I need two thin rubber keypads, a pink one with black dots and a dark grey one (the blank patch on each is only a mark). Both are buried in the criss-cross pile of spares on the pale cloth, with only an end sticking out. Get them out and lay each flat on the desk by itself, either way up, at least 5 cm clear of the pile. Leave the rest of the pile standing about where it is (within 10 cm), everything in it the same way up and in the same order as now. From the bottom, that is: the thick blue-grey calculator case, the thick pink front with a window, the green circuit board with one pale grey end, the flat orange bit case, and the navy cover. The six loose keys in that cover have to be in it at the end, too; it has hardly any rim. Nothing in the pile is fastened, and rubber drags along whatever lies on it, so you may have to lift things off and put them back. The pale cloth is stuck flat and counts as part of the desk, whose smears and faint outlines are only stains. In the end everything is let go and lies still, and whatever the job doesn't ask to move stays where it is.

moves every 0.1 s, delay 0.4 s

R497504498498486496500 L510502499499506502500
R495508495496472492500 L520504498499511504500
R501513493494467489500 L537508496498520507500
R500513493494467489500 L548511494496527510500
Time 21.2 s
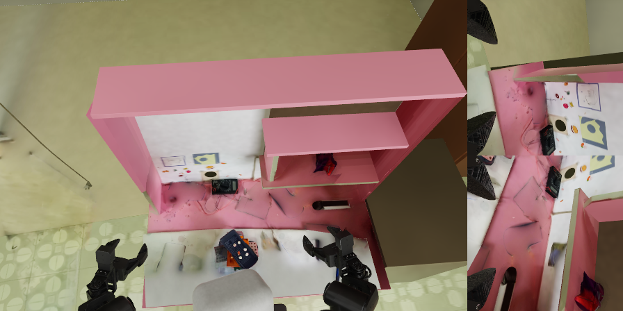C560 R572795341470559575593502536093e574783222 L405793329513557581599501484092e426784212

R500513494494467489500 L554513493496531511500e455480490
R498512494495467489500 L556513493496531511500
R498512494495467489500 L555514492495531512500
R497511494494467490500 L557513493496532512500
R498511495494467490500e537462544 L556512494497532512500
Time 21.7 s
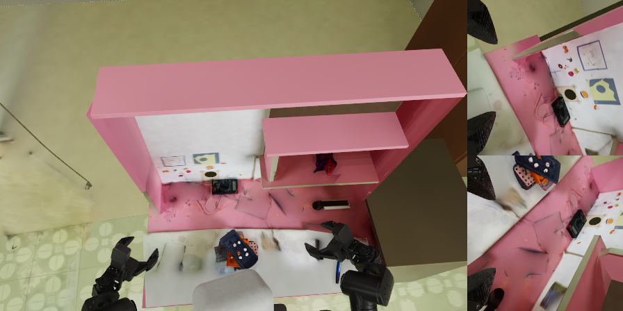C560 R569799338447570548563494577093e595775228 L420795328530561573588511454092e417780208

R498511496495467490500e532458547 L556512493496532512500
R499511495498467489500 L555511493496532512500
R498511495500466490500 L554511494497532512500
R497510496504466491500e505479535 L554511495497532512500
R497510498507467492500e503482530 L555511494497533512500
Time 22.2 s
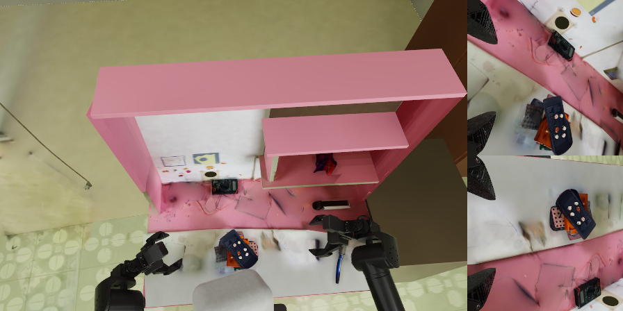C560 R566804334443582507506496600093e615760245 L447801324550573546548521415092e395770219

R498510497508467492500 L555510495497532512500
R497510496508467492500 L555510495497532512500
R495509498509467493500e492499523 L558511495497532512500
R495509498509467493500e493496523 L560513496498531511500
R497509497508467492500 L556516497498531511500
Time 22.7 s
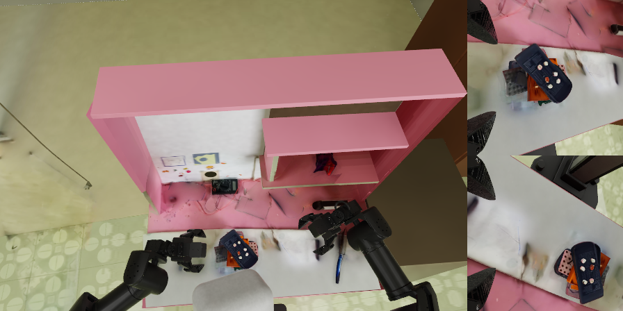C560 R565810331463591482446494584093e620749263 L474806321550586513491520402092e390765252

R495509497508466493500 L548518498497531512500
R493509498508466494500 L534518501497525510500e541477544
R495509498508467493500e493494518 L523517502498519508500e530475535
R496505499505481496500e499491512 L507511505500510506500
R500500500502494498500 L502504502500503502500
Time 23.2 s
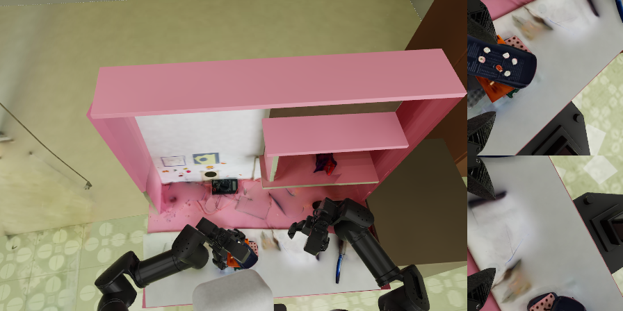C560 R564815328488598482407495536093e615749273 L502813318530594485437508423092e411764282

hold
hold
hold
hold
L499509502
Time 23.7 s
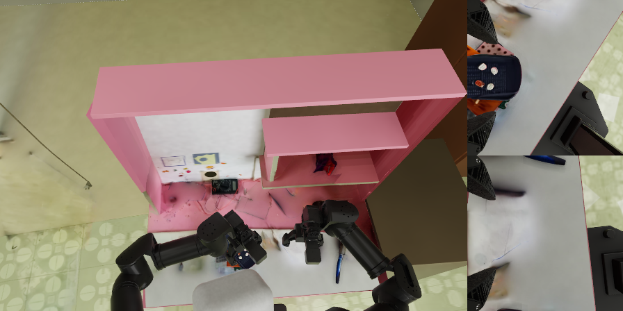C560 R562818328500599488400501501093e612749279 L510818319517596477421500438092e423757294

L497518503
L495526502
Re506485505 L496528502e499499500
Re507482506 L497522501e499497502
R503498501 L496515501
L498508501501501500475
R498501499 L499504500500501500475
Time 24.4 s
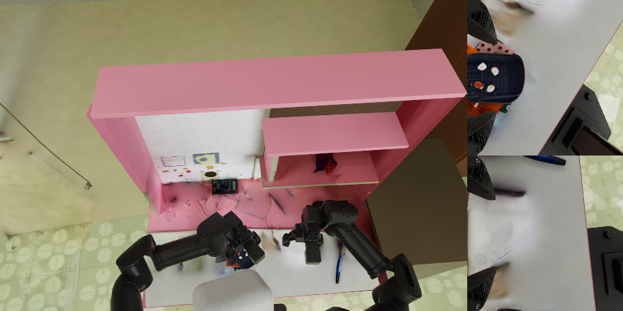C560 R562818328500599488400500501093e613748279 L510825320518596477421500438092e423758293

Re505484505 L499501499500500501478
Re506482505 L500501499500500501488
R504499501 L500493499500500500488
L500484499500500500488e496489506
L487483509e488485506
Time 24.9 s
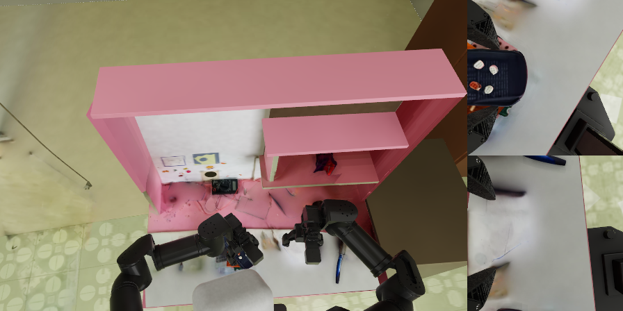C560 R561818327500599488400500501093e614745280 L509830320518596477421501439080e422758293

L475487519
R489501501e498493508 L463496526
R478503502e493497512 L459500529
R459506503 L456503531
R446508503 L457503531
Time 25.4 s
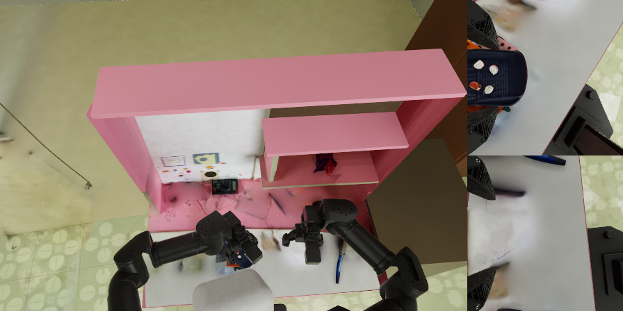C560 R562817328501599488400501501093e614742282 L507825321518596477420500440080e420755295

R437509502500500501500 L458503530
R437509503 L457503530
R436510503e460511528 L457503530
R437510504e457506529 L457504531
R440509505 L464514526
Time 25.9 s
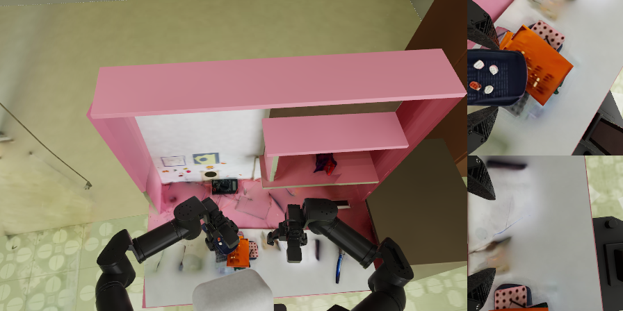C560 R545820329501599488400501503093e607745289 L487826335518596477420500440080e411750294

R441510505 L470524522
R455508504 L485529511
R468506503499500500500e473494515 L494529503
R486504503e488488512 L501523498
R497501503 L500518499
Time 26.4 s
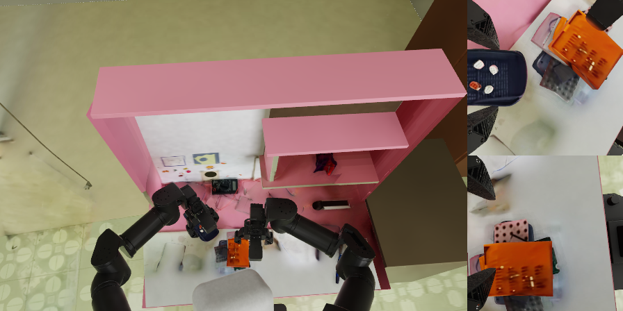C560 R513825332500599488400500503093e587751301 L468831348518596478421501439080e409747294

R502501502 L500509500500500500514
R502501501 L500504499500500500513
R502501501e502492504 L500502499500500501511
R502501501e502492504 L500501499500500501506
R502500502
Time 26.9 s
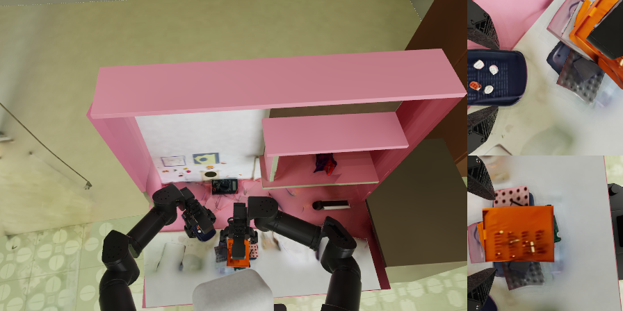C560 R501827332500599487400500502093e577751306 L465841350518596478421501439081e414750296

hold
hold
hold
hold
hold
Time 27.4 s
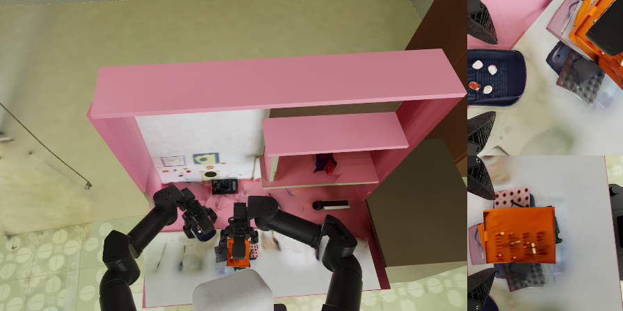C560 R502827333500599488400500503093e577749307 L465842350518596478421500439092e414750296

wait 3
R498505500 L500497500
R497511501 L500494500
R497515500 L500492501500499499500
R499516499 L501490502
R500513498e496499502 L500490503
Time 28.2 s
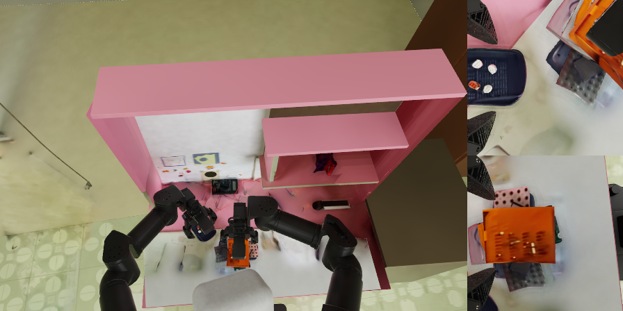C560 R502827333500599488400500503093e577749307 L465842350517596478421500439092e414750295

R500510499e497497503 L501490503
R500505500500499499479 L506491501499496498500
R500502500500499499479 L511492498499493497500
R499500500500500500482 L513493496499492497500
R500500500500500500487 L513494495499492497500
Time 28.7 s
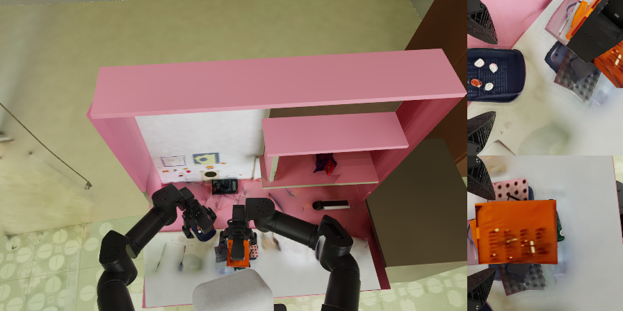C560 R501833333499599487400500503093e575750307 L465839349517596477421500438092e412749295

R500491500500500500487 L514493496499493496482
R500481500500500500487 L514493496499493496482
R517482507 L529492490498487495485
R535488513 L546491484497482493493
R551498517 L556490478497480491500
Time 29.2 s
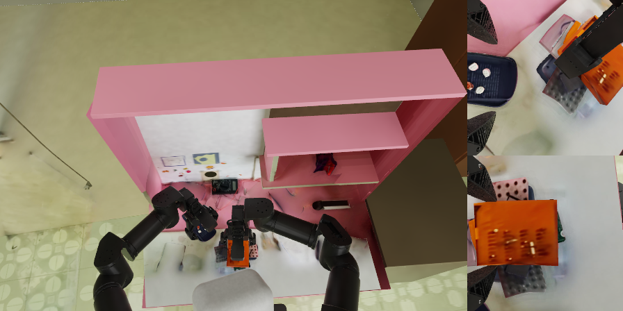C560 R501834333500599487400501502086e576749308 L469836348524595478429501429091e409750293

R552500517 L555489478497478491500
R555503517 L554489478496478491500e510528482
R555503519 L556489478496478491500e517531482
R552509518 L556489479497479491500
R550514517 L552488479497480491500
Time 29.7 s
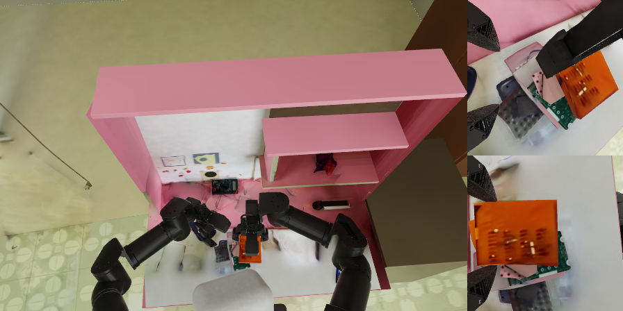C560 R516829336500599487400500501086e585745306 L487833341539591483454503411075e408756288

R530522510 L540490484497485493500
R512527504 L530493488498490494500
R499523497 L515495496500494497500
R500517497 L506498498
R500509499500500500514 L501498502
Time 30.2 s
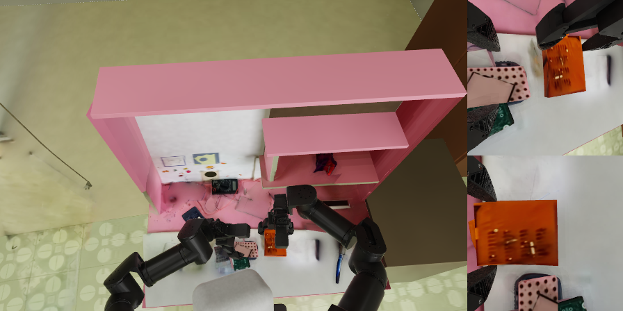C560 R541834344500599488400500502086e595742302 L511829331554584496491501400075e415768280

R500504498500500500508 L501499502
R500502498500500500506 L501499502
L501499502
hold
hold
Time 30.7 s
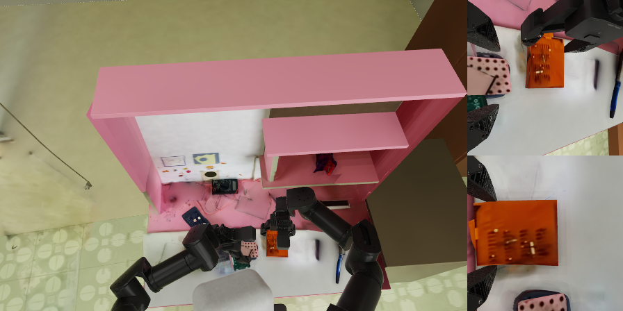C560 R542842345500599488400500502088e593744302 L516828329557582499498500400075e419772277

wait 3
R500498501 L500506500499500502500
R500496501 L501512501499500503500
R500494500 L501516499499500504500
R500493501 L501517499500500504500
R500493502 L500514499
R500493502 L500511499
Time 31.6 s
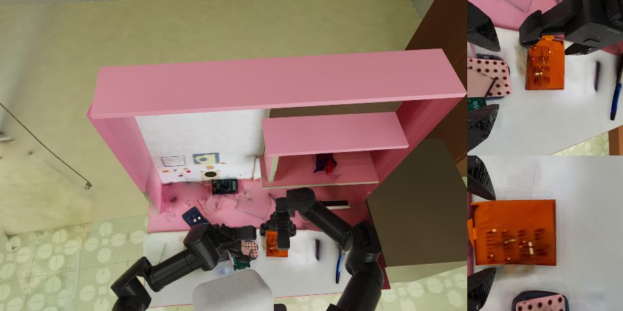C560 R542842344500599488400500502092e593744302 L517829329556583499499500400075e420772278

R500493502 L500506499500500500472
R500494502 L500503497499500500472
R498494501500499500500 L500501498499501500478
R496494500 L500500498500501500488
R493494499501498500500 L500490499500500500488
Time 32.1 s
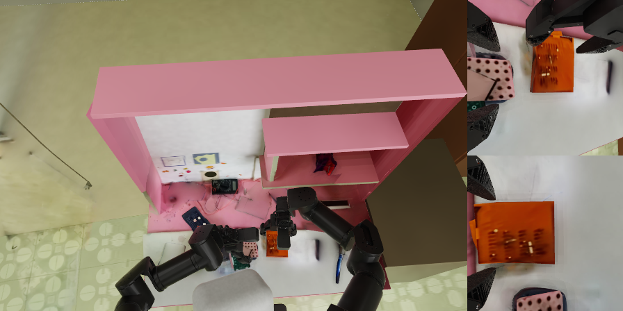C560 R542839344500599487400500502092e594743302 L517835330553585500499500400073e422772278

R491495498 L500480499500500500488
R491495498501498500500 L479482499
R491495498 L457490498500500498490
R490495498501498500500 L439501498
R489495498 L438504496
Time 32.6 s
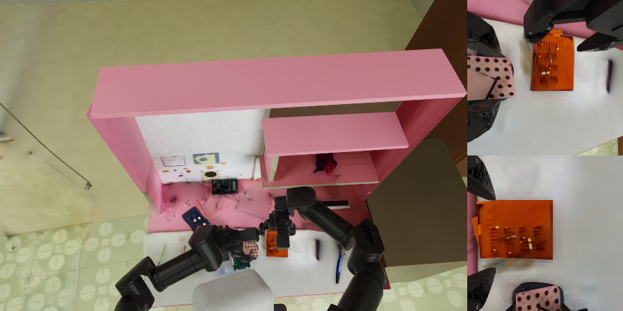C560 R541837343500599488400500501092e594743302 L517833329553585499499499400060e420772278

R489495498501498500500 L437505496500500499490
R489495497 L437505495
R472494491501496500500 L436506496
R455492486502494500500 L437505496500499499490
R444492480502492501500 L437506496e471483469
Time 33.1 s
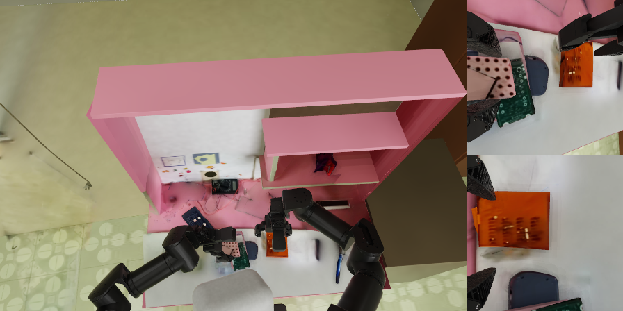C560 R537835342501599489400500499092e593743302 L494830328555584499498500400060e403768270

R447494479501492501500 L436508496e476483472
R450495481501493500500e472513506 L455515497499499500490
R453494482502493500500e471512505 L470522498499499499490
R463495485501495501500 L488520497
R473496490501496500500 L494516498
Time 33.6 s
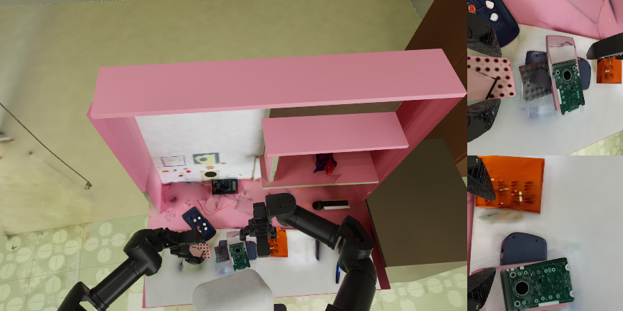C560 R519832337501600492400500491092e587745305 L464833327557582499498501400060e386760256

R488499496 L500508499500501500515
R496500498 L501505498500501500515
L500501499500500500513
Re501495503 L500501499500500500506
Re501495503
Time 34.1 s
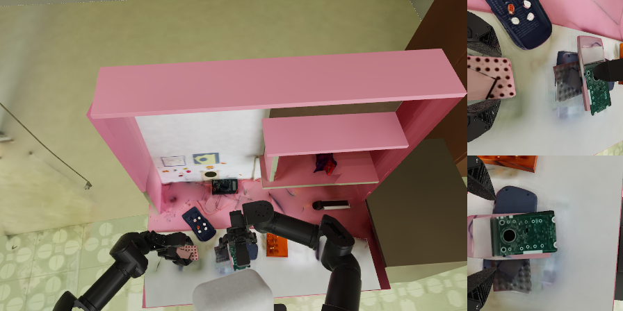C560 R500830331501600494402500483092e576749307 L454840326557582500499500400060e383759252

hold
hold
hold
R500506500 L500496500
R500512500 L500491500
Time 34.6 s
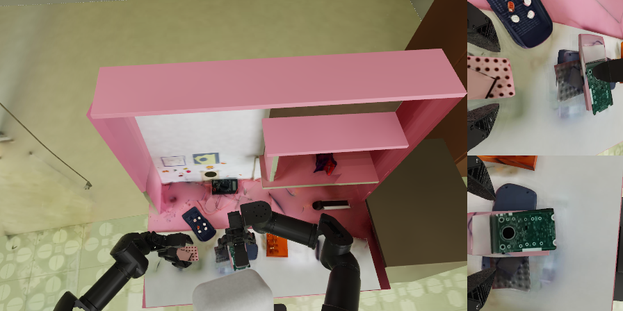C560 R500830330502600495402501482092e575748308 L454841326557582500499500400074e383759252

R500516499 L500488500500499500500
R499517498 L499487502
R499514498 L505489501500497499500
R500510499 L512490501500496498500
R500506499500500500469 L518491500500495498507
R500503499500500500469 L522492500500494498507
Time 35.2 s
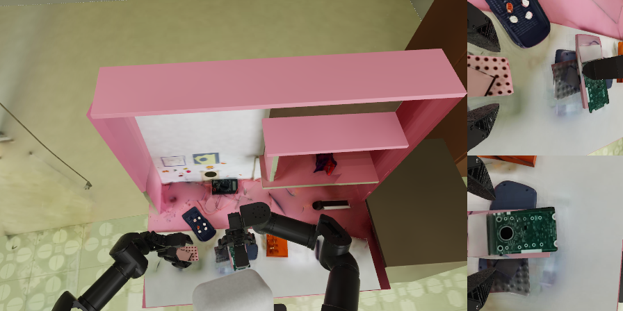C560 R500834331502600495402501482092e575749308 L454838326557582500499500400074e383758252

R499502499499500500473 L524493499501494498505
R499501499499500500487 L524493499501494498500
R499493499500500500492 L525493498500494497500
R500485499500500500492 L526494499500495497500
R513482504500500501492 L525495499500495498500
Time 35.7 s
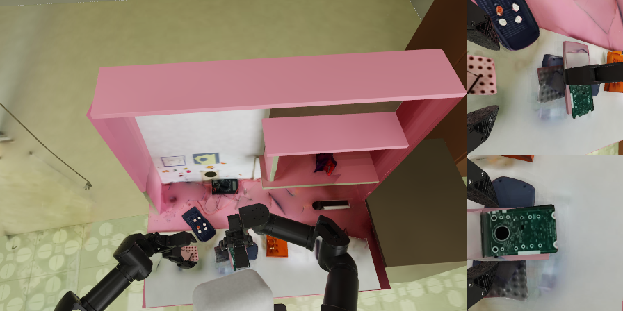C560 R500837331502600495402501482072e574750307 L461834326559581505508500400079e383759251

R525483512 L525495499500495498500
R538490516 L527495498500494497500e515517496
R541493517 L527495498501494497500e517518495
R545496517 L517496499501497498500
R545496518 L506497499
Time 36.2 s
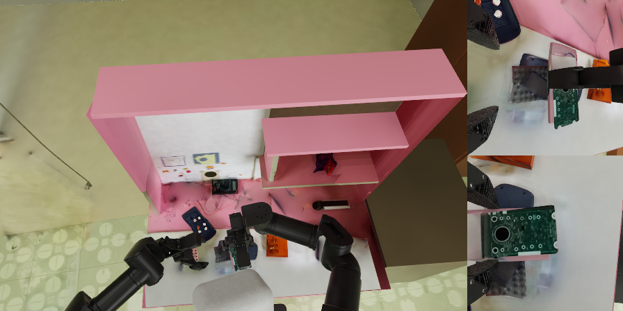C560 R503833330502600494402500482070e577748307 L472832325560579511519500402080e387764250

R543497518
R541497518
R531497514
R523497511
R510497506
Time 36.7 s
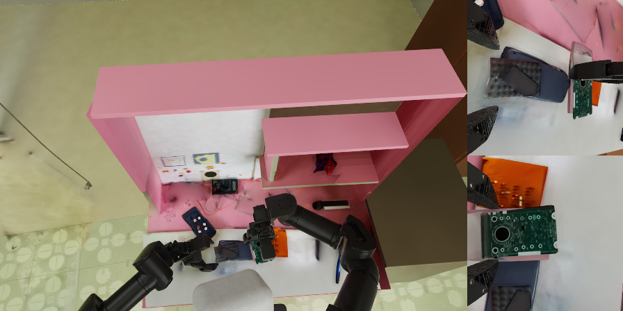C560 R524831337501600494402500481070e590743304 L480831324562577515524500403080e392769249

R504498504
R500498503
R500498503
R500498503
R500498502
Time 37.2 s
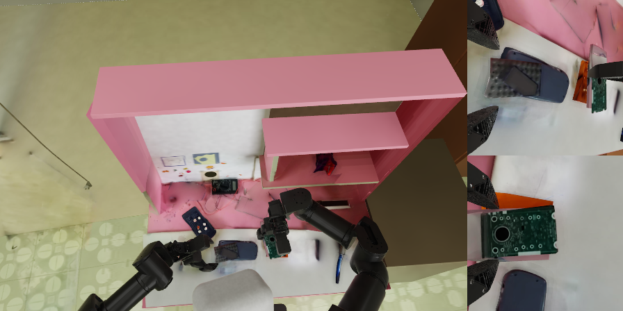C560 R536830341501600494402500482070e595740302 L480831324562577515524500403080e392769249

R500498501
R500499501
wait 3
L502510500
L504519500
L504521498
L503517498
L501509500499500500472
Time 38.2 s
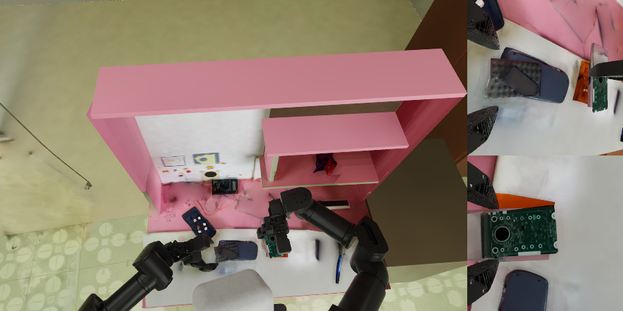C560 R536830342501600494402500482070e595740302 L480831325562577516524500403080e392769249

L501504499499500500472
R493500498 L502500500500500500477
R486501495 L502500500500500500487
R475501491500499499490 L502491500500501500487
R468503487 L501482500500501500487
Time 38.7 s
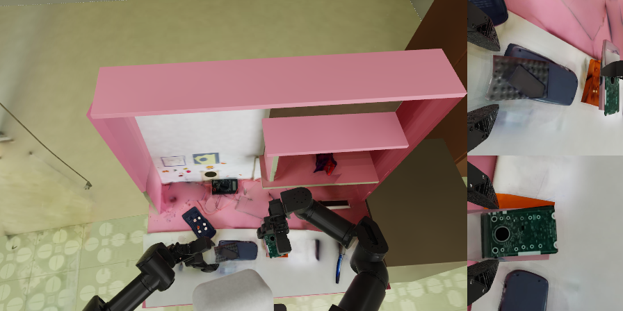C560 R536830342501600494402500482070e595740303 L480838325561577515525500403071e394771249

R461503483500498498490 L488482488
R459504482 L473488476
R456504481499499499490 L462499464
R458504482499499498490 L459503461
R461505483 L457505459
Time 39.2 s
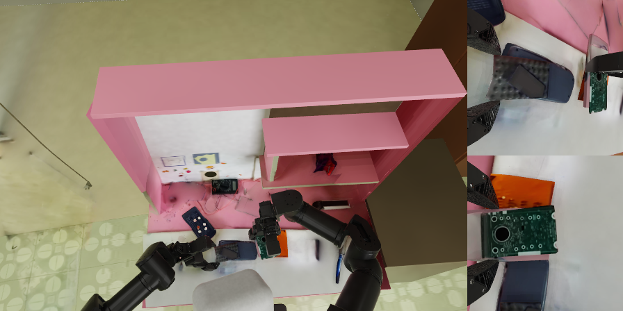C560 R526830340502600495401502483070e590742305 L480834323561578514524499403066e392769248

R464506485 L457505459e473454463
R479510490500500498490 L458506459e475448471
R488513493 L459507459
R497510496 L468513470
R499505497 L478519480
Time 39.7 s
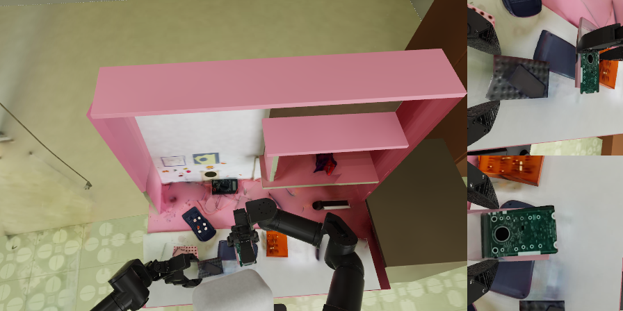C560 R505831333504600495402503482070e578747308 L462833307562577515524500403066e378753233

R500502498 L491517490
R500502498 L496514497
R500501498e500494503 L501507500500499499515
Re500493504 L501502501500499499515
R501498501 L501500501500500500513
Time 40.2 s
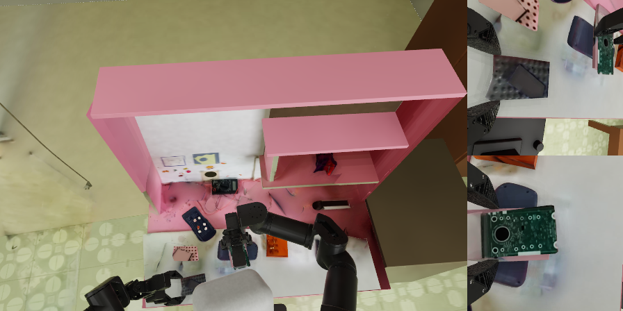C560 R501834331506600495402505482070e572749308 L448838293561578515523500403066e370735226

L501500500500500500506
hold
hold
hold
hold
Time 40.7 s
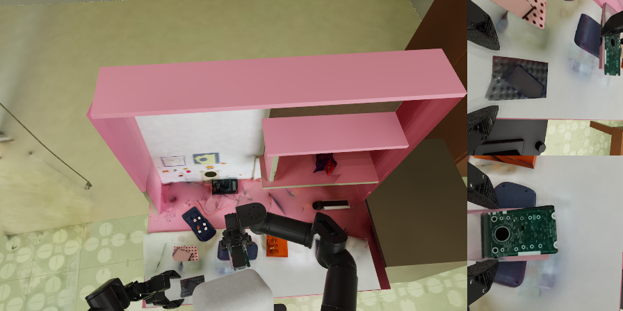C560 R500834331506600495402505482070e572748309 L447841292561578515524500403079e371738225

hold
hold
hold
R500503500 L500490500501502500500
R500506500 L500480500501503501500
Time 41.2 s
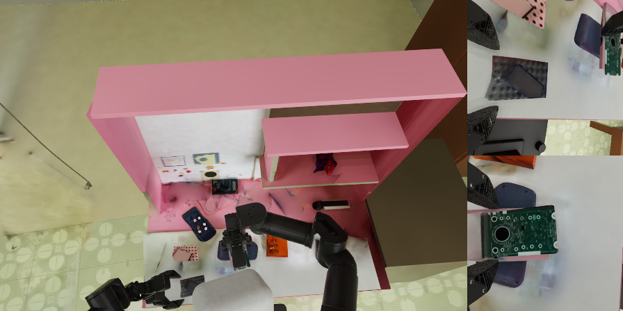C560 R501834331506600495402505482070e572748309 L447841292561578515524500403080e371738225

R500509500 L502482515502513505513
R500507499 L503492516501513505513
R500506499 L510492532503515505511
R500504500500500500521 L512497543503523508505
R500503499500500500521 L520495562505525507500
R499502499500500500518 L522497565505527508500
R499501498500500499508 L520497564505529509500
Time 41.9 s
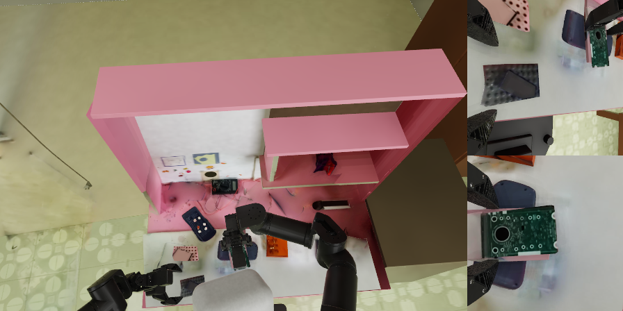C560 R501836331506600495402505482070e572748309 L448836296559581506508501400090e372740231

R499492498 L519498563505529509500
R500484498 L518498563505528510500
R515484507499503501500 L517498560504528510500
R532488514498506502500 L516498558503527510500
R547497519498508501500 L511499545503520508500
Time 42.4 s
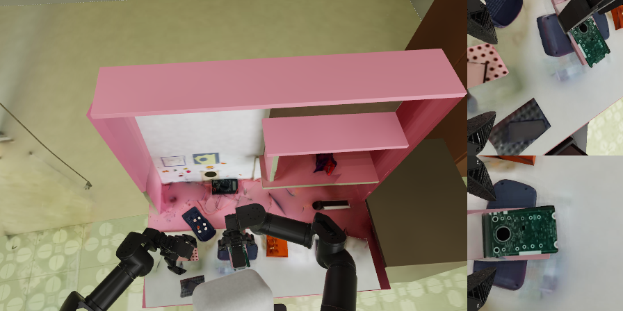C560 R501837331507600495402506483091e573748309 L456835322542589486459505409092e388762255

R549501519499507501500 L507498533502514506500
R552504519499507501500 L501500517500507504500
R553504520498507501500 L500499507
R550503520498507501500 L497500501e495492503
R547503520498507501500 L498500500e493492503
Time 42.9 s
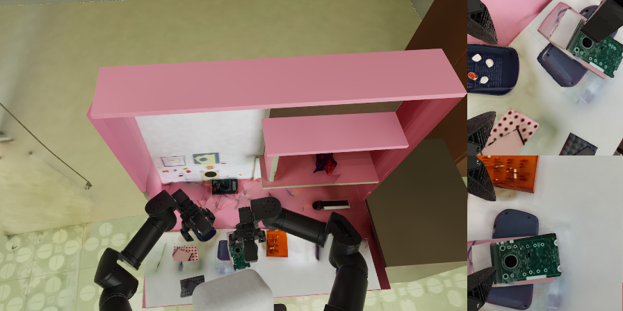C560 R514832334504600492401503489091e582745307 L465835347520595478423501436092e411759287

R535502515499506501500 L496500502
R526501512500505500500 L498500501
R512500506
R506500504
hold
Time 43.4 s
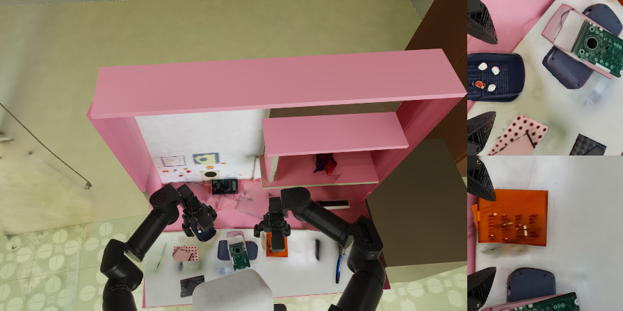C560 R537834342501599488400501499091e593741303 L465835350517596477421499439092e415755292

hold
hold
hold
hold
hold
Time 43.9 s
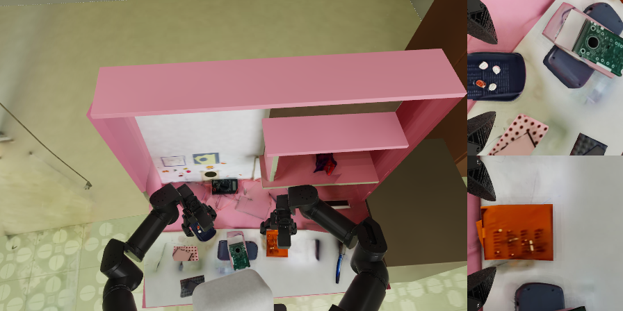C560 R542835344500599488400500502091e595740302 L465835350517596477421499439092e415755292

hold
R500505501
R500512502
R500516500
R500517498
R500514497
R499511497 Le495494501
R499507497499500500481 Le495493502
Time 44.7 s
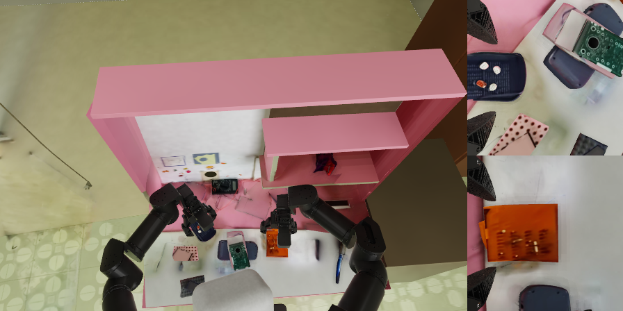C560 R542837346500599489400500502091e594741303 L465835350517596477421499439092e414755292

R499504497499500500481 L497500500
R500502497499500500484
R500502497499500500487
R500491497499500500487
R500479497499500500487
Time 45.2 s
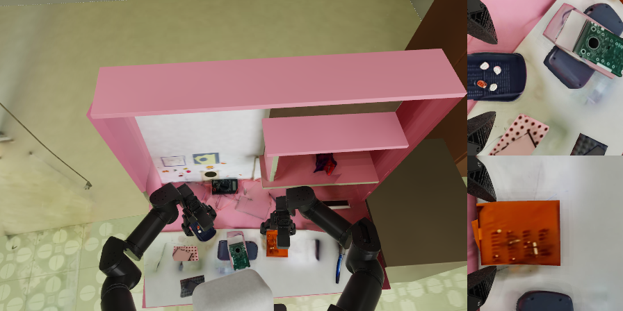C560 R543841346500599488400500503087e593742303 L465835350517596477421499439092e414753293

R478475495
R456477491
R438484482 Le496494502
R437489481 Le496494502
R436491479e471518506 L498506501501500500500
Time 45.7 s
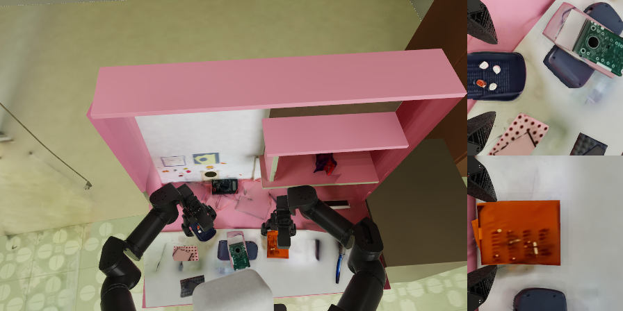C560 R542837344501599487400501504085e593742303 L465835350517596477421499439092e414753293

R437492479e467518506 L501513500
R448500483 L501516499500499500500
R462506488 L501516499
R483512494 L501513499
R495514497 L501511498
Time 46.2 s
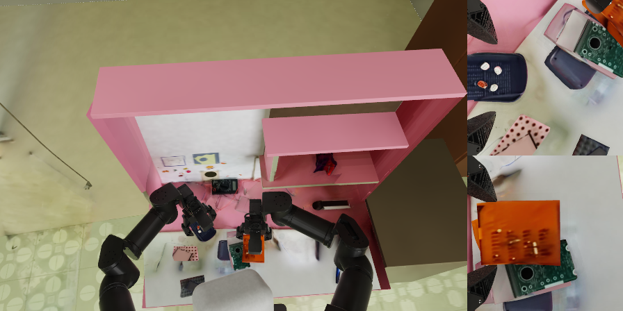C560 R514831337501599487400501504085e584745306 L465836351517596478421500439092e413752294

R501509500500500499514 L501506499499500500475
R500503499500500500508 L501503499499500500475
R500502499500500500507 L501501499500500499478
L501500499500500499488
L500500499500500500488
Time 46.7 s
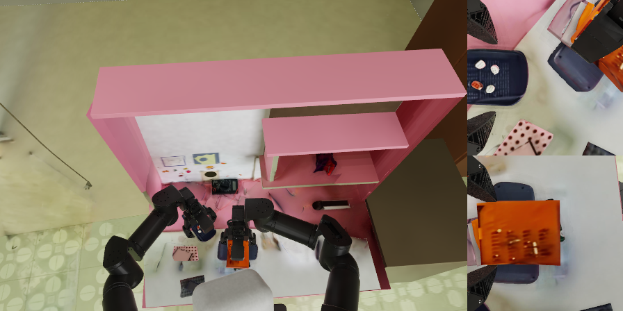C560 R501834333500599488400500503086e575750307 L465842350517596478421500438091e416754294

L501500500500500500488
hold
hold
hold
hold
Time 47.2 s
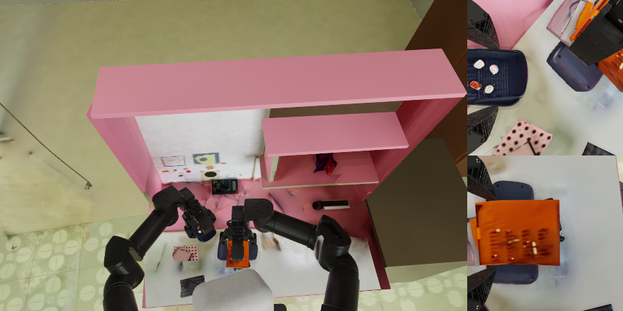C560 R501835333500599488400500503093e574750307 L465842350517596477421500438080e416754294

R500490500 L500492500
R500481500 L500484500
R518476500 L504473498
R537477500 L508465496
R553482499 L523472487
R554484498 L535482480
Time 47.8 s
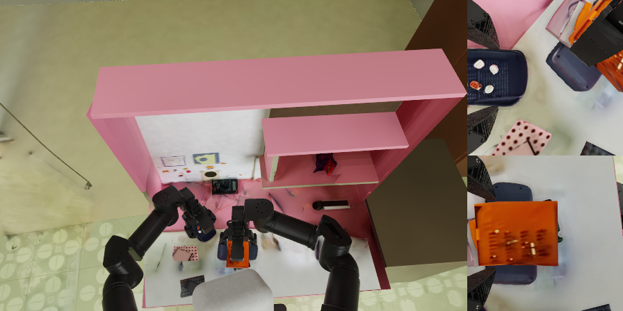C560 R501833332500599487400501503093e576749307 L465841350517596477421499438080e415753294

R556486497 L542492472
R555486497 L541495471
R552487497 L542496470
R551487498 L543496470e509504502
R538489499 L543496470e512502504
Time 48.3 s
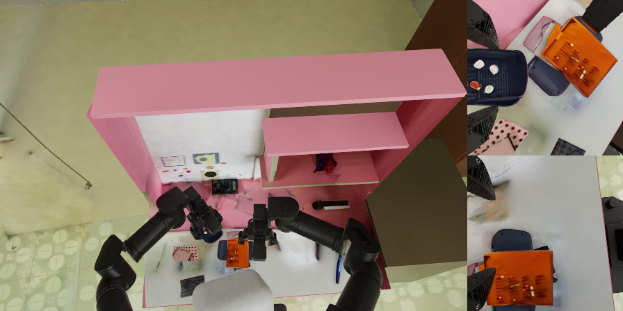C560 R522825331500599487400501503093e594744301 L475829344518596478422500437080e411753292

R528491500 L541495471
R511494500 L541495473
R504497502 L540497472
R498498501 L530504478
R498498501 L520511484e511501504
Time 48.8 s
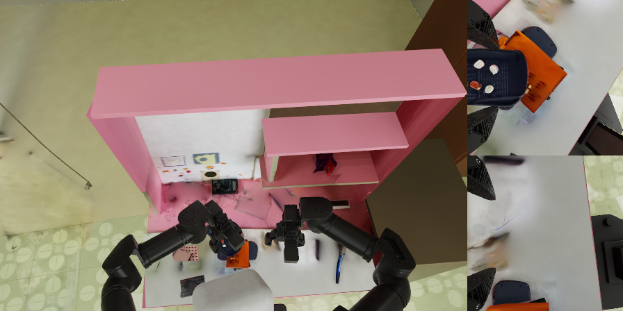C560 R546820328500599487400501503093e610736292 L495827330518596478422500437080e415756291

R498498502 L508514493e505498504
R499498502 L501513498
R499498501 L499508501500501500514
L501503500500501500513
L501500499500500500511
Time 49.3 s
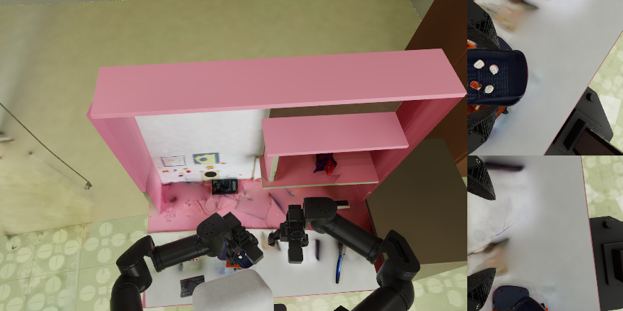C560 R548819328500599487400501503093e611735290 L509829320518596478422500438080e422759292

Re500495502 L501499499500500500506
Re500494502 L499488499
L498477500e494487507
L477474503e475483503
L453478505
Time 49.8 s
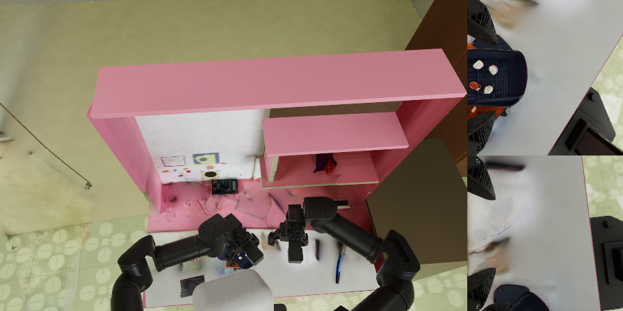C560 R548819328500599487400500503093e611735290 L509831320518596478421500439092e422758293

L437484505
L437484505
L438485505
L439485505
L452488504
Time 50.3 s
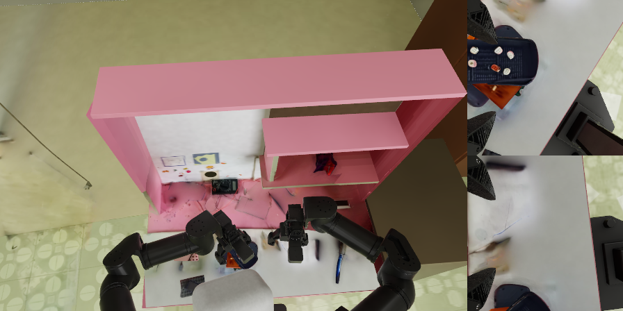C560 R548819328500599488400500503093e611734291 L497822320518596477421500439092e412753292

L464491503
L483495501
L494497502
hold
hold
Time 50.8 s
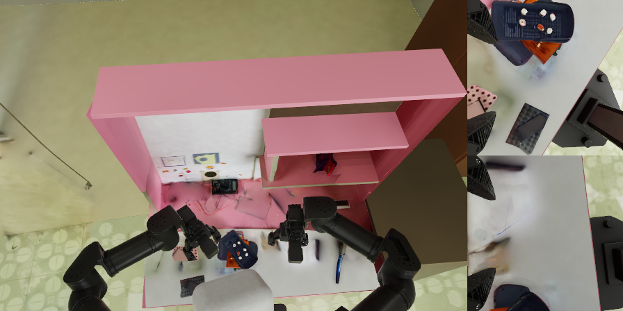C560 R548819328500599487400500503093e611734291 L470816322518596477421500439092e392746282

hold
hold
hold
hold
hold
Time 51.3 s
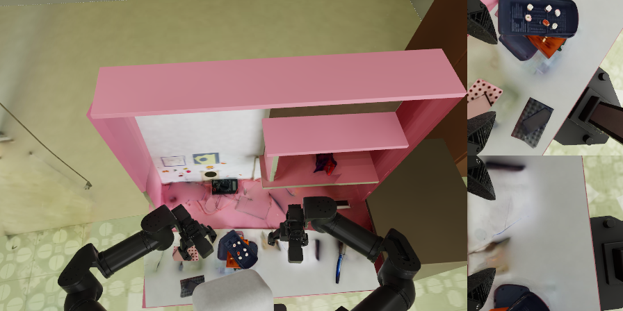C560 R548819328500599487400500503093e611734291 L467816323518596478421500438092e390744281

hold
hold
hold
hold
hold
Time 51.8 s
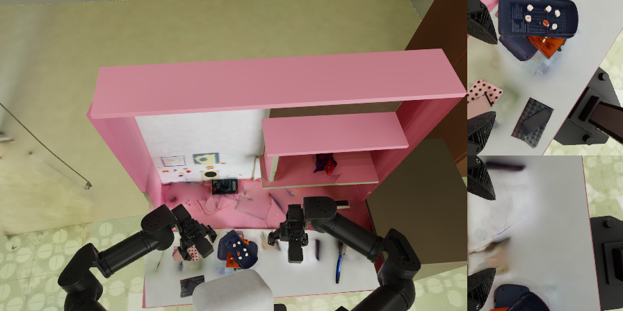C560 R548819328500599487400500503093e611733291 L467815323518596478421500439092e390744281

hold
hold
hold
hold
hold
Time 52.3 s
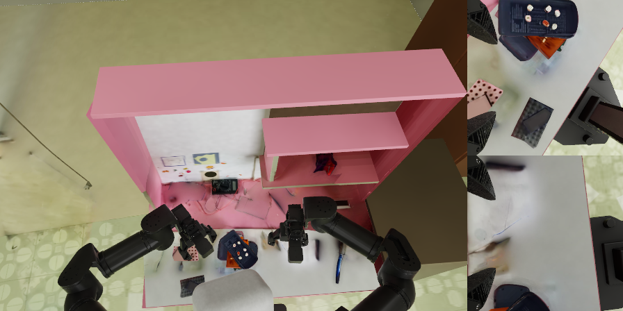C560 R548819328500599487400500503093e611733291 L467815323518596478421500439092e390744281

done
